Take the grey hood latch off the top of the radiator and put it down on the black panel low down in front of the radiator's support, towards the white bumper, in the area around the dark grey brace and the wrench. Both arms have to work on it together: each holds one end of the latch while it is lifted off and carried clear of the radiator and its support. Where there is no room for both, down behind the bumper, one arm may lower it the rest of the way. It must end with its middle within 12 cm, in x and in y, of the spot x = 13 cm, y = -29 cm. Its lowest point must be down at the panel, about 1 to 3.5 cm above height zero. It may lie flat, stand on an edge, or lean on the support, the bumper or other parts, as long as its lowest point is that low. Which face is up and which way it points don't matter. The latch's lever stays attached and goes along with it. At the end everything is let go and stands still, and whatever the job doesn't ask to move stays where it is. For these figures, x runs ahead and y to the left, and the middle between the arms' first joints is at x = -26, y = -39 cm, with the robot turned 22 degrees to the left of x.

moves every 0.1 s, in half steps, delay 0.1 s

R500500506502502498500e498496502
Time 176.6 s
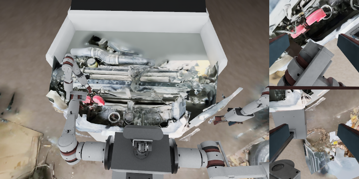C558 R626705315497600503600503494078e688660263 L412719384501600501571500429079e385719372

R499500524506504494500e493482510 L496502498
R501502552509508485500e483464525 L496502498
R500504576515512479500e472448540
R497504598521512475500e463438552
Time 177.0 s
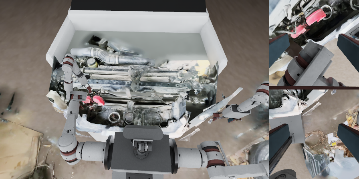C558 R627706325508599509599494485078e684654269 L412719384501600501571500429079e385719372

R492502619524510471500e454430569
R481502637530506470500e441428585
R466502652534500470500e431432598
R443502661537494472500e418438613
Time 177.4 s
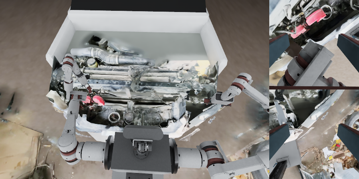C558 R625707352528592528595479475078e674642283 L412719384501600501571500429079e385719372

R413508665539484476500e407450623
R379516661539474480500e399466628
R344526649535466486500e391484632
R309538629532458494500e387500628
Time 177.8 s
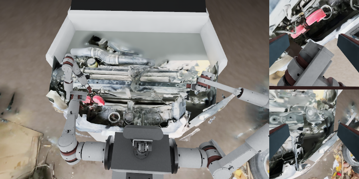C558 R605708389536573558593472478078e655633308 L412719384501600501571500429079e385719372

R283548598528454502500e384516621
R265556565522450507500e384530611
R257562531517448511500e387540598
R265564497511450513500e392546584
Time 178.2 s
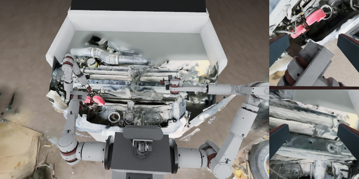C558 R551720411504557582597478510078e628639335 L412719384501600501571500429079e385719372

R282560470507454516500e402548569
R309550454505460516500e415546553
R345540446501466514500e432538540
R387528452499474510500e451528525
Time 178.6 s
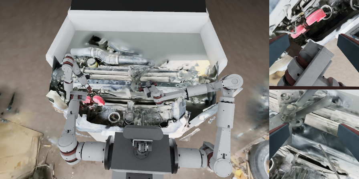C558 R514729406476552582593488535078e612647348 L412719384501600501571500429079e385719372

R436514469500484504500e471516514
R475504483500494502500e488506505
R492500492
R496498494
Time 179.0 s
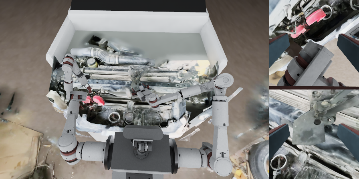C558 R502733401467552579590492543078e606651351 L412719384501600501571500429079e385719372

R496498494
R496498494
R498498494
R498498496
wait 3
L504502504500498500500e504502500
L519502511500492498500e510502503
L539504520500484496500e520500507
L556506529500476494500e532500508
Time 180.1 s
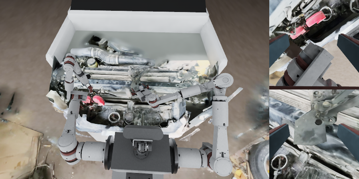C558 R502732401466551579590493543078e606651351 L415719385502600501574499433079e387719372

L570508538502470492500e541502510
L583508550504464494500e549500511
L591510557504458494500e559498513
L600512565506456494500e563498511
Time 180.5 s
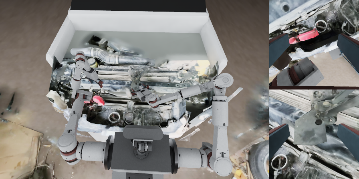C558 R502732401466551579590493543078e606651351 L431721395507600504589496455079e396719375

L602512571510456495500e567498510
L602510575514454495500e571496508
L598508577518454497500e572496504
L594504577520456499500e574494502
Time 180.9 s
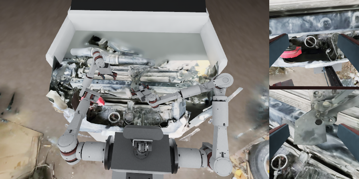C558 R502732401466551579590493543078e606651351 L456724414507598518600493494079e412719376

L590500575524458499500e572494500
L582494572528462498500e568494496
L576486566528466498500e566494494
L567482560528470498500e562492493
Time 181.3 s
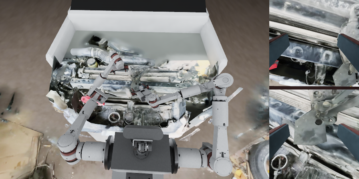C558 R502732401466551579590493543078e606651351 L472722429501593537597490521079e425717376

L561478551528476498500e554492493
L550476541524480499500e546494491
L540476530520486499500e538494492
L529480520516490499500e526496495
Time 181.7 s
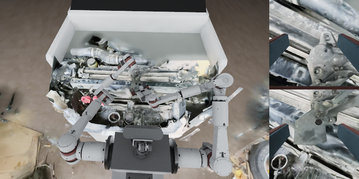C558 R502732401466551579590493543078e606651351 L485716441494583556591482537079e436716374

L519490511510494499500e514498497
L506498504e506500498
hold
hold
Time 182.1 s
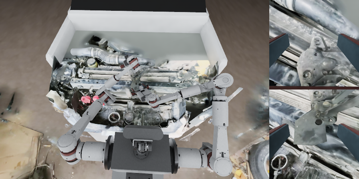C558 R502732401466551579590493543078e606651351 L487715442492580560590480538079e439715374

hold
hold
R494504502500498498500 L506510502500502500479
R488508505 L510520503500502500479
R494506504 L506514502498502500486
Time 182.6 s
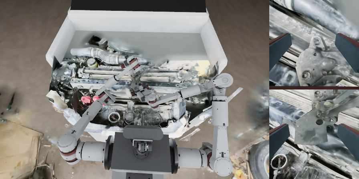C558 R501733401466552579589492544078e605651351 L488717443493580560590480538058e439716374

R496506504500498500500 L504514502
R494510504 L506516506
R494512506 L506518504
R496510506 L506516502500502500500
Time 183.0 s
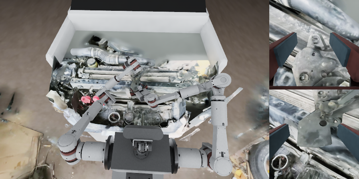C558 R499734402465551578589492545078e605652352 L489719443493580559591480537057e439718373

R498506504 L504512502e488502503
R498508502 L502512504e488500503
R498508504e492496498 L500512504
R498508504e494494496 L502512502
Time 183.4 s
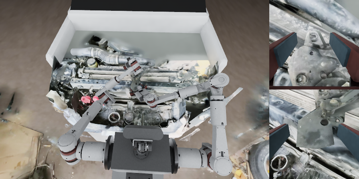C558 R498736402465552578589492545078e603653352 L491722444494580559591480536057e438719374

R500506504 L502510502
R500506502 L500510502
R498506502 L500510502
R498506504 L502508502
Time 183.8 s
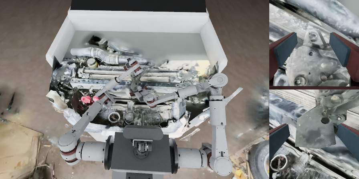C558 R498737403465551578589492545078e603653352 L491724444494580559591480536057e438720373

R500504504 L502506502
R500504502 L500506502
R500504502 L500506502
L500506502
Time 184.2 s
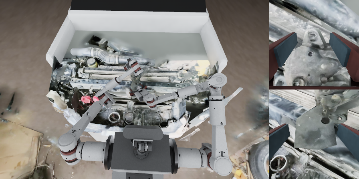C558 R498738404465551578589492545078e602654353 L491725445494580559591480536057e438721373

R500502500 L500504500e490498503
R500504502 L500504500e488496503
R498504502 L498504502
L500504502
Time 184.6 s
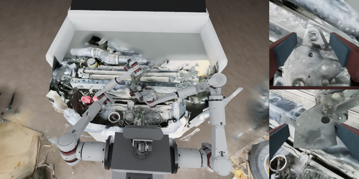C558 R498738404465551578589492545078e602654353 L491727445494580559591480536057e437721374

R500502500 L502506502
R500502502 L500506502
R500504502e496492496 L500504500
Re496492496 L500504500
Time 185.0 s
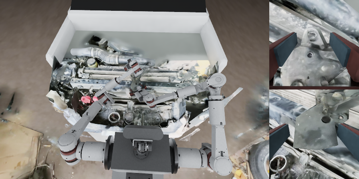C558 R498739404465552578589492545078e602654353 L492727445494580559591480536057e437721374

R500502502 L500504502
R500502502 L500506502
R500502500502500500460 L500504500500500500460
R500502500502500500460 L500500500500500500460
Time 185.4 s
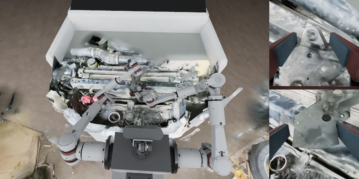C558 R498739405465551579589492545068e601654353 L491728445494580560591480536047e436722374

R498502500500498500460 L500500500500500500460
R500500500500500500460 L500502500500500500464
R500500500500500500460 L500502500500500500464
R498500500500500500460 L500500500500500500464
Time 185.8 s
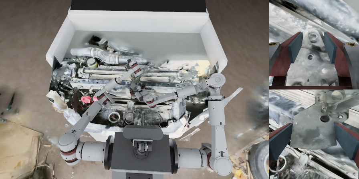C558 R498739405465551579589492545066e601653353 L491728446494580560591479536038e436722374

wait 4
R500494500 L500494498
R500486498 L500488498
R503472490500498496490 L499474490498498496490
R507460482500496494490 L499464482498498492490
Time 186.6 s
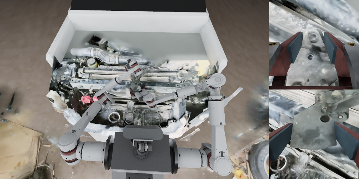C558 R498738403465553577589492546066e602652352 L491727444494581558591480537038e437721374

R507464484502496492490 L501470482500498492490
R507472486500498494490 L501482484498498492490
R507476484500496494490 L501486484498498492490
R507476484500496492490 L501484484498498492490
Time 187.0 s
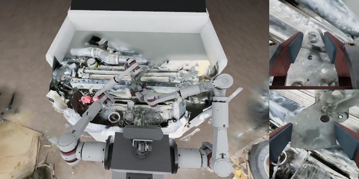C558 R500733399466555576587488548066e604646348 L491722441498582557589475539038e438719374

R505476484500498492490 L501484484498498492490
R505476486500498494490 L501486484498498492490
R505480484500496494490 L501488482498498492490
R507480484500496492490 L503490482498498492490e492494502
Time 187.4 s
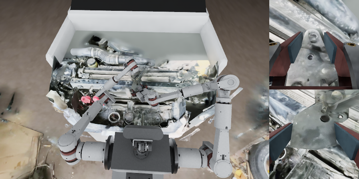C558 R501728395467558575585483550066e605641344 L491719436502584555586471542038e438719373

R509480481500496492490e507472476 L503492482495498490490e490494503
R507478482500494492490e509472473 L499488482495496490490
R509478481500496492490 L501490480497496490490
R509480481500496492490 L503490480498498492490
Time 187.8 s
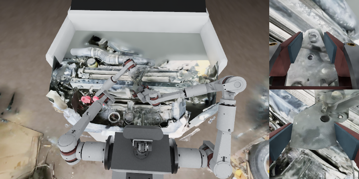C558 R503725391469561573583479553066e607637340 L492718432506585552583466545038e438719373

R505482486498496494490 L503492484498498492490
R507482484498496494490 L503496484496496492490
R511484481496496496490 L503498478494496494490e494492502
R511484481496494496490 L505498478494496494490e492490504
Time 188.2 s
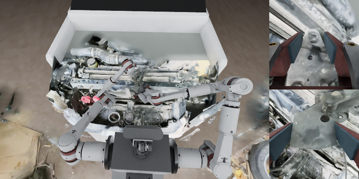C558 R505722387470564571580477555066e610634337 L492717428510586549579463548038e440720373

R511482481496494496490 L503498480494496494490
R511482479496494496490 L505500478494496494490
R509484481496494496490e517486481 L505500478494496494490
R511488481494494498490e523490485 L505502478492496496490
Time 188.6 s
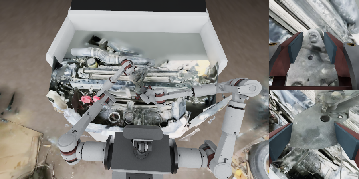C558 R508719383469568567576476560066e615633335 L493717423512588545576463554038e440719373

R513490481494494498490 L507506476490496497490e498492502
R513492481492494498490 L509508475490494497490e494492502
R513490481492492500490 L503508478492494498490
R513490481492492500490 L505510476490494499490
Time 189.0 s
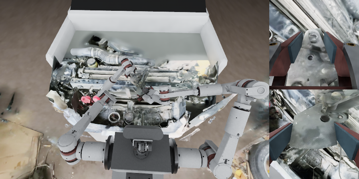C558 R511717378467572561573479565066e621632333 L494718418512591539573465559037e441718373

R511492483494494500490 L507508480492496498490
R511492485494494500490 L507506480492496498490e498494502
R511494483492494500490 L507508476490494499490e494494502
R511494483492494500490 L505508476490494499490
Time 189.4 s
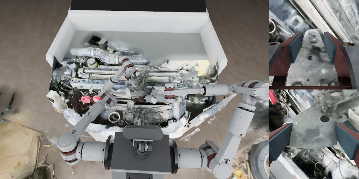C558 R514716374463576554570485570066e629635332 L495721412511594532569470565037e443719372

R513494483492494500490e530504490 L507510476490494499490
R513492483494494502490e529504488 L507508476490494499490
R513492483494494502490 L509508473490496499490e496498502
R507494490496494500490 L507506484494496498490e484494507
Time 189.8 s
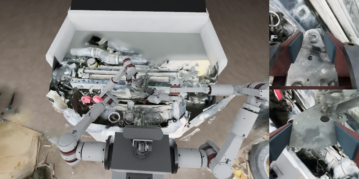C558 R517715369461579547567490573066e634636331 L497723406511596524566475570037e445719371

R507494490496494500490 L501504486496496498490
R509494483492494500490 L505506478492496498490
R511494483492494502490 L509508473490496499490
R511494485494494502490 L509508473492494498490e496498502
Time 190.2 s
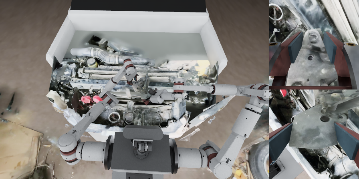C558 R518714366459581542565493576066e638639331 L497724402511597520564478574037e445719371

R511492483494494500490e520504491 L509508475492496498490e488496505
R509492483492494500490e518502491 L505506478492496498490
R509494487494496502490 L505506478492496498490
R509494487494496502490 L507508478490496499490
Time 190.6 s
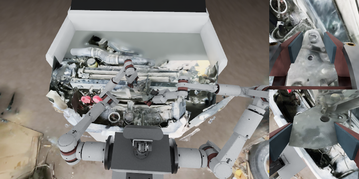C558 R521714363457583536562498579066e643640330 L498726397511598514561482577037e445719371

R509494485492496500490 L511508475490496499490e490496505
R509492487492496500490 L511508475490496499490e484494507
R509492487492494500490 L505508478490494499490
R509492487492494500490 L509508475490496497490
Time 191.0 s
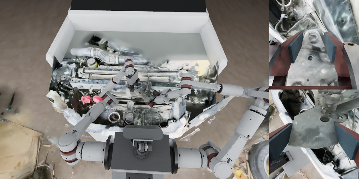C558 R523712359455585528559504580066e647643330 L500728391512599505558489581037e445720371

R509494487492496502490 L509508475490496497490
R507494490490498501490 L511510477488498497490e486498505
R508492492486498501490 L513512477486500497490e476494509
R506492494486500501490 L509512481486500497490
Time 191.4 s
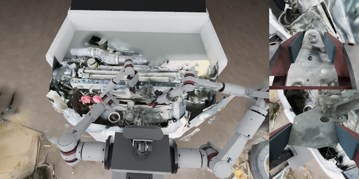C558 R526711356455587520557511581066e649645330 L502731386514599495556496583037e445722371

R506494494488500501490e502502500 L513514479484500497490
R504494496490500501490 L509510483488500497490
R506494498490500499490 L511510485488500495490e480500507
R504494498488502499490 L515514481484502495490e476500507
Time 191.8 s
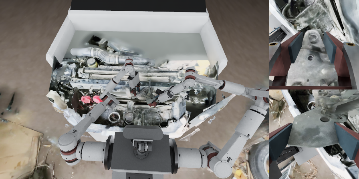C558 R528710354455589512558519579066e649647331 L505734382517597485556503583037e444724371

R504494498486502499490 L511514483484502495490
R504492498486502499490 L513512483484502495490
R504492500486504501490 L513512479484502495490
R504494500486504501490 L515512477482502495490e482506503
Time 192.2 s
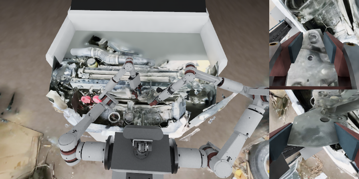C558 R528709353456590504560526576066e648648333 L507736378519595474557511581037e442725371

R504494498486504499490 L515512479482502495490e476502507
R504494500486502499490 L511510481484500495490
R504494500486502499490 L515508479484502495490
R504494498486504499490 L515508477484502495490
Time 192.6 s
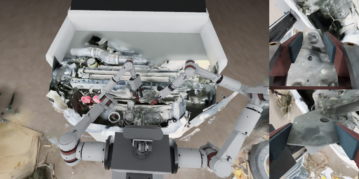C558 R530707353457590494562535570066e647650335 L510739373522589460560520578037e440728371

R504494498486504499490 L515508475482502493490e484508503
R504494498486504499490 L515508475482502493490e478504505
R500496500494500498490 L505504490492500498490
R502496500492500498490 L509502487492500498490
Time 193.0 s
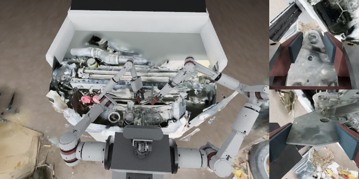C558 R531705352458590487564540565066e646650337 L512741369525583450561526574037e438730371

R504494498488502499490 L515502477484502495490
R504494498488504499490 L515504475482502495490e486506503
R504494498488502499490 L515504477484500495490e478502505
R502496500492500500490 L507504488490500499490
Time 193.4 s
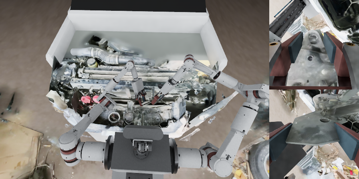C558 R532704351459589479567545559066e645651338 L515742363527575440564533570037e438732370

R500496500492500500490 L509502485490500497490
R504494498488502499490 L513498477486500495490
R504494496488504499490 L513500475484502495490e488506501
R502496498492502498490 L511500483488502497490e482496507
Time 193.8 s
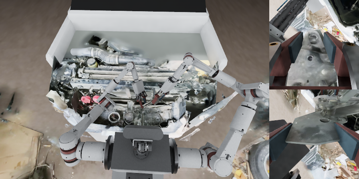C558 R533703351459587474568548555066e644652339 L517742360528569433565537566037e437734370

R500498500494500500490 L505500490492500498490
R500498498494500500490 L507498488492500498490
L506500492496500498521
L502498498498498500521e490496505
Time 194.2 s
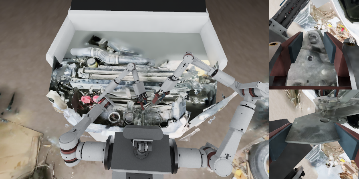C558 R533702350459586470570551551066e643653340 L519743357528564429566541563037e435734370

L502496500500498498519e490494505
L500498502500498500505
hold
hold
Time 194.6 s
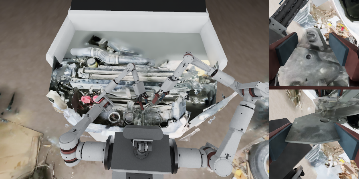C558 R533702350459586470569551552066e643653340 L519742357529564429566540563055e435734371

hold
L496494508
L491488519
L493492514
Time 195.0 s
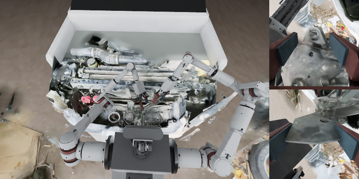C558 R533703351460586470570550551066e643653340 L519741358530563428566541563055e434733371

L489492511
L485486515e481476511
L483484517e481472513
L481486517
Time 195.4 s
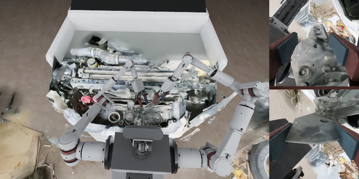C558 R533704351460586469570551551066e643654341 L517738360530563428566541563055e433729372

L483484517
L487488513
L486488507
L482486505
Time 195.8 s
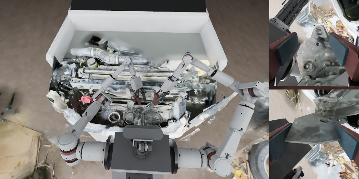C558 R533704351460586469570551551066e643653341 L514735363530563428566541563055e431726374

L478484505
L478482505
L480482505
L480484505
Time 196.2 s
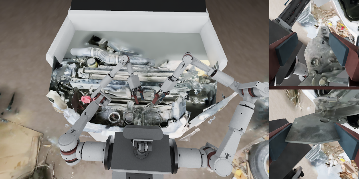C558 R533704351460586469570551551066e643653341 L509730364530563428566541563055e428724375

L482486505
L482488503
L482488503
L484488503
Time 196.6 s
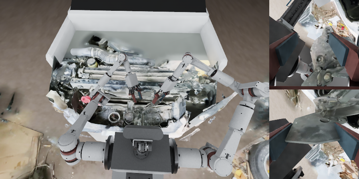C558 R533704351460586469570551551066e643653341 L505728364530563428566541563055e426723375

L486488503
L488490501
L488492501e502502500
L488492503e504504498
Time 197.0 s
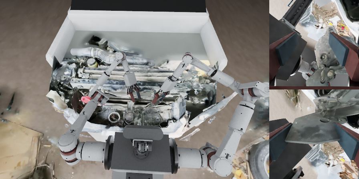C558 R533704351460586469570551551066e643653341 L502725365530563429566541563055e424722375

L490492503
L492494500
L492496500
L494496500
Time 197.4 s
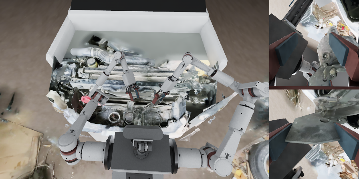C558 R533704351460586469570551551066e643653341 L501723365530563428566540563055e424722375

L494496502
L494498502
L496498500
L496498500
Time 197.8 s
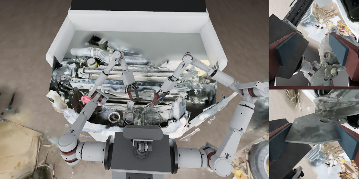C558 R533704351460586469570551551066e643653341 L500723365530563428566541563055e423722376

L494498502
L494498502
L496498500
L496498500
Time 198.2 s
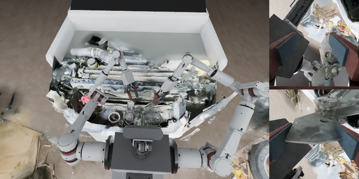C558 R533704351460586469570551551066e643653341 L499722365530563428566540563055e423721376

L496498500
L496498500
L496498502
L496498502
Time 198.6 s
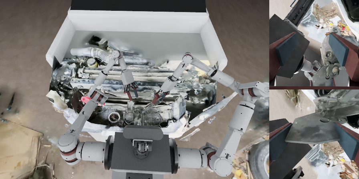C558 R533704351460586469570551551066e643653341 L498721365530563428566540563055e422721376

L496498500
L496498500
L496498502
hold
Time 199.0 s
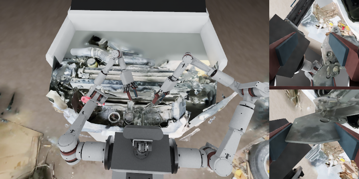C558 R533704351460586469570551551066e643653341 L497721365530563428566540563055e422721376

hold
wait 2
R498504500e498498500
R492516498500502500490e498496498
R482532495500506500490e498490494
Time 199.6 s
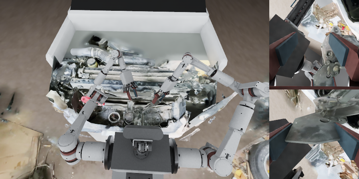C558 R532705351459586470570551550066e643653340 L497721365530563428566540563055e422721376

R476548493500510498490e497484490
R475564491498512498490e497482488
R477576487498514500490e499478484
R481584487500518498490e499474482
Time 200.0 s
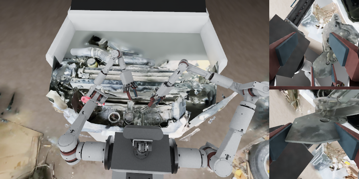C558 R526718349456586473574551543066e642649338 L497721365530563428566540563055e422721376

R489590487498520498490e497472480
R497594486498522498490e497472478
R509596489498524498490e497470476
R520590491500526498490e497470476
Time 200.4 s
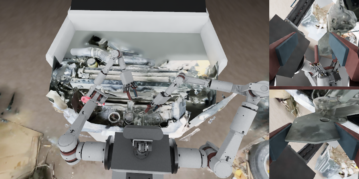C558 R524736346453586479580552531066e641644334 L497721365530563428566540563055e422721376

R530586494500528498490e497470474
R536578494500526498490e495470476
R544570498500526498490e495474476
R544560500500526498490e495476478
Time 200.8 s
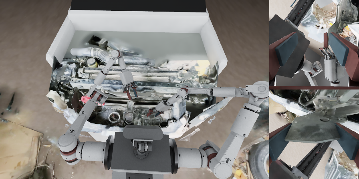C558 R530753345450586490585551514066e640638329 L497721365530563428566540563055e422721376

R544548502502524498490e495478480
R538536500502520498490e497482484
R530526500502514498490e497488488
R518514501500506500490e498494494
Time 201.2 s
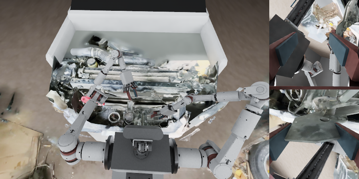C558 R538763346449586500586551499066e640633325 L497721365530563428566540563055e422721376

R508506500e498498498
R502502500
R500500500
hold
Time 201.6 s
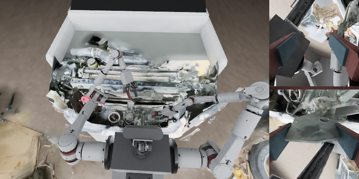C558 R539763346449586500586551498066e638634327 L497721365530563428566540563055e422721376

hold
R500514508500502498490e489502511
R500552528500506498490e474522543
R498598544500508498490e460552580
R496636542500510496490e446582605
R490658531498508498490e436604612
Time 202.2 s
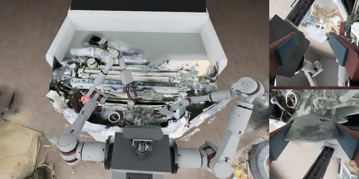C558 R539778354451587505587550494066e633641336 L497721365530563428566540563055e422721376

R480660509e434618604
R477648489496500502490e437618586
R475616477e449600561
R483570479498498502490e464562534
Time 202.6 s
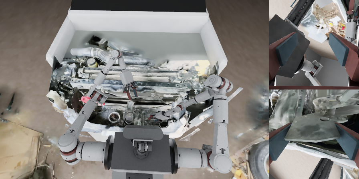C558 R535809356450586505586550492066e621663356 L497721365530563428566540563055e422721376

R495526486e487524513
R500504496
hold
hold
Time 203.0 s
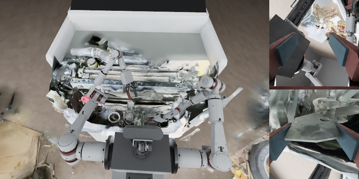C558 R533815354449586504586551492066e617670359 L497721365530563428566540563055e422721376

hold
R500502502
R500504502
R498504502
R498504502
R498504502
R500504502
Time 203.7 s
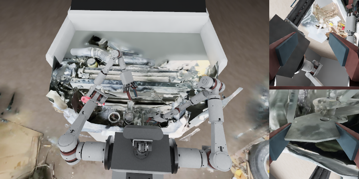C558 R533816355449586504586551492066e617670360 L497721365530563428566540563055e422721376

R498504504
R498504502502500502490
R500504502
R500506502
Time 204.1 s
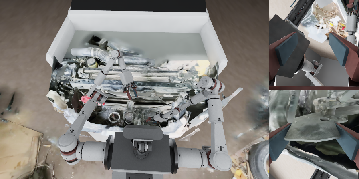C558 R532817356449586505585552493066e617671360 L497721365530563428566540563055e422721376

R498506502
R498504502
R500504502
R500504502
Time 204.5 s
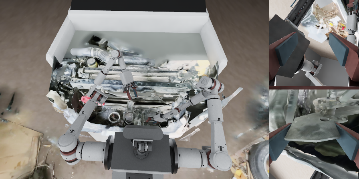C558 R532818356449586505585552493066e617672360 L497721365530563428566540563055e422721376

R498504502
R498504504
R498504504
R500504500
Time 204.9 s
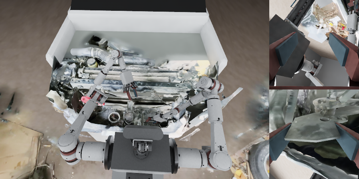C558 R532818356449586505585552493066e617673360 L497721365530563428566540563055e422721376

R500506500
R500506500
R500504500
R500504500
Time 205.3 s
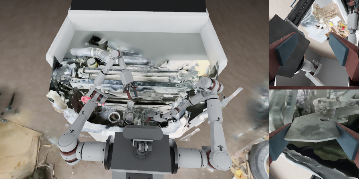C558 R532819357449586505585552493066e617674361 L497721365530563428566540563055e422721376

R500506500
R500506500
R500506500
R500506500
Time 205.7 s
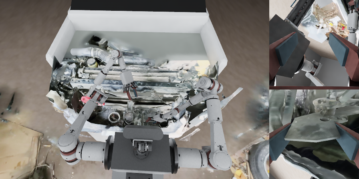C558 R532820357449586505585552492066e617675361 L497721365530563428566540563055e422721376

R500500500
R500500500
hold
R502500498
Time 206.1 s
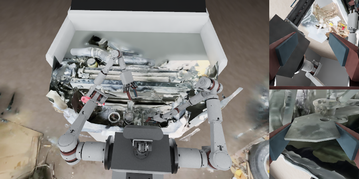C558 R532820357449586505585552493066e616675361 L497721365530563428566540563055e422721376

R502498500
hold
R500504492502500500490
R497506484504498498490
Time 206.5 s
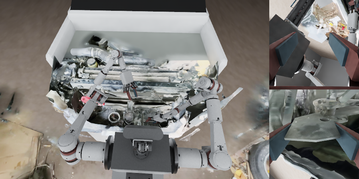C558 R532820357448586506585552493066e616675361 L497721365530563428566540563055e422721376

R497508474500492496490
R496510470494486496490
R497508478492490498490e532522502
R498502492496498500514
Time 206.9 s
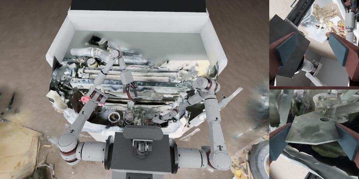C558 R531821352450587501587550499067e613675362 L497721365530563428566540563055e422721376

R500500498498500500512
R502500500500500500511
hold
hold
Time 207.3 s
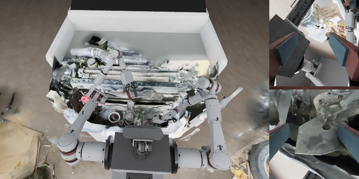C558 R531821352450586500586550499077e615676362 L497721365530563428566540563055e422721376

hold
hold
R504494500
R508488500
R510468499
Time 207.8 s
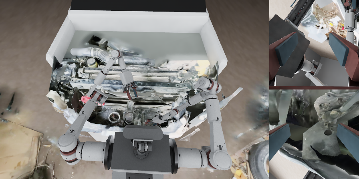C558 R531821352450586500586550499077e616675361 L497721365530563428566540563055e422721376

R512450499
R506432504
R502420504
R500418504
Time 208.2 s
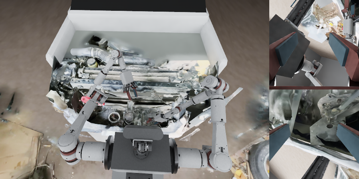C558 R533809351450586500586550499077e621666357 L497721365530563428566540563055e422721376

R500420504
R498438504
R498458504
R500480502e517492489
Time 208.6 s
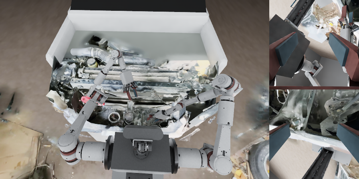C558 R533794352450586500586550499077e626654350 L497721365530563428566540563055e422721376

R500494502e512502497
hold
hold
hold
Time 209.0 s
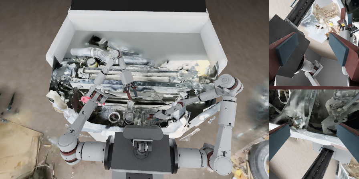C558 R533793352450586500586550499077e627653349 L497721365530563428566540563055e422721376

hold
hold
hold
hold
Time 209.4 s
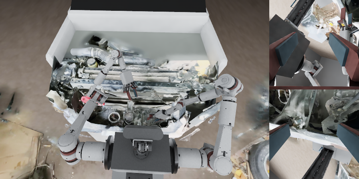C558 R533793352450586500586550499077e627653349 L497721365530563428566540563055e422721376

hold
hold
hold
hold
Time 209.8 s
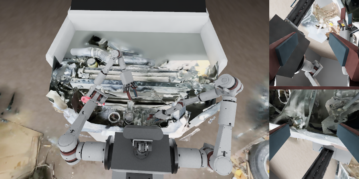C558 R533793352450586500586550499077e627653349 L497721365530563428566540563055e422721376

hold
hold
hold
hold
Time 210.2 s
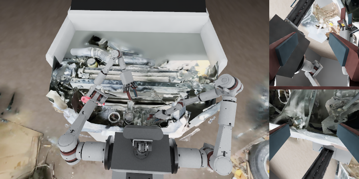C558 R533793352450586500586550499077e627653349 L497721365530563428566540563055e422721376

done
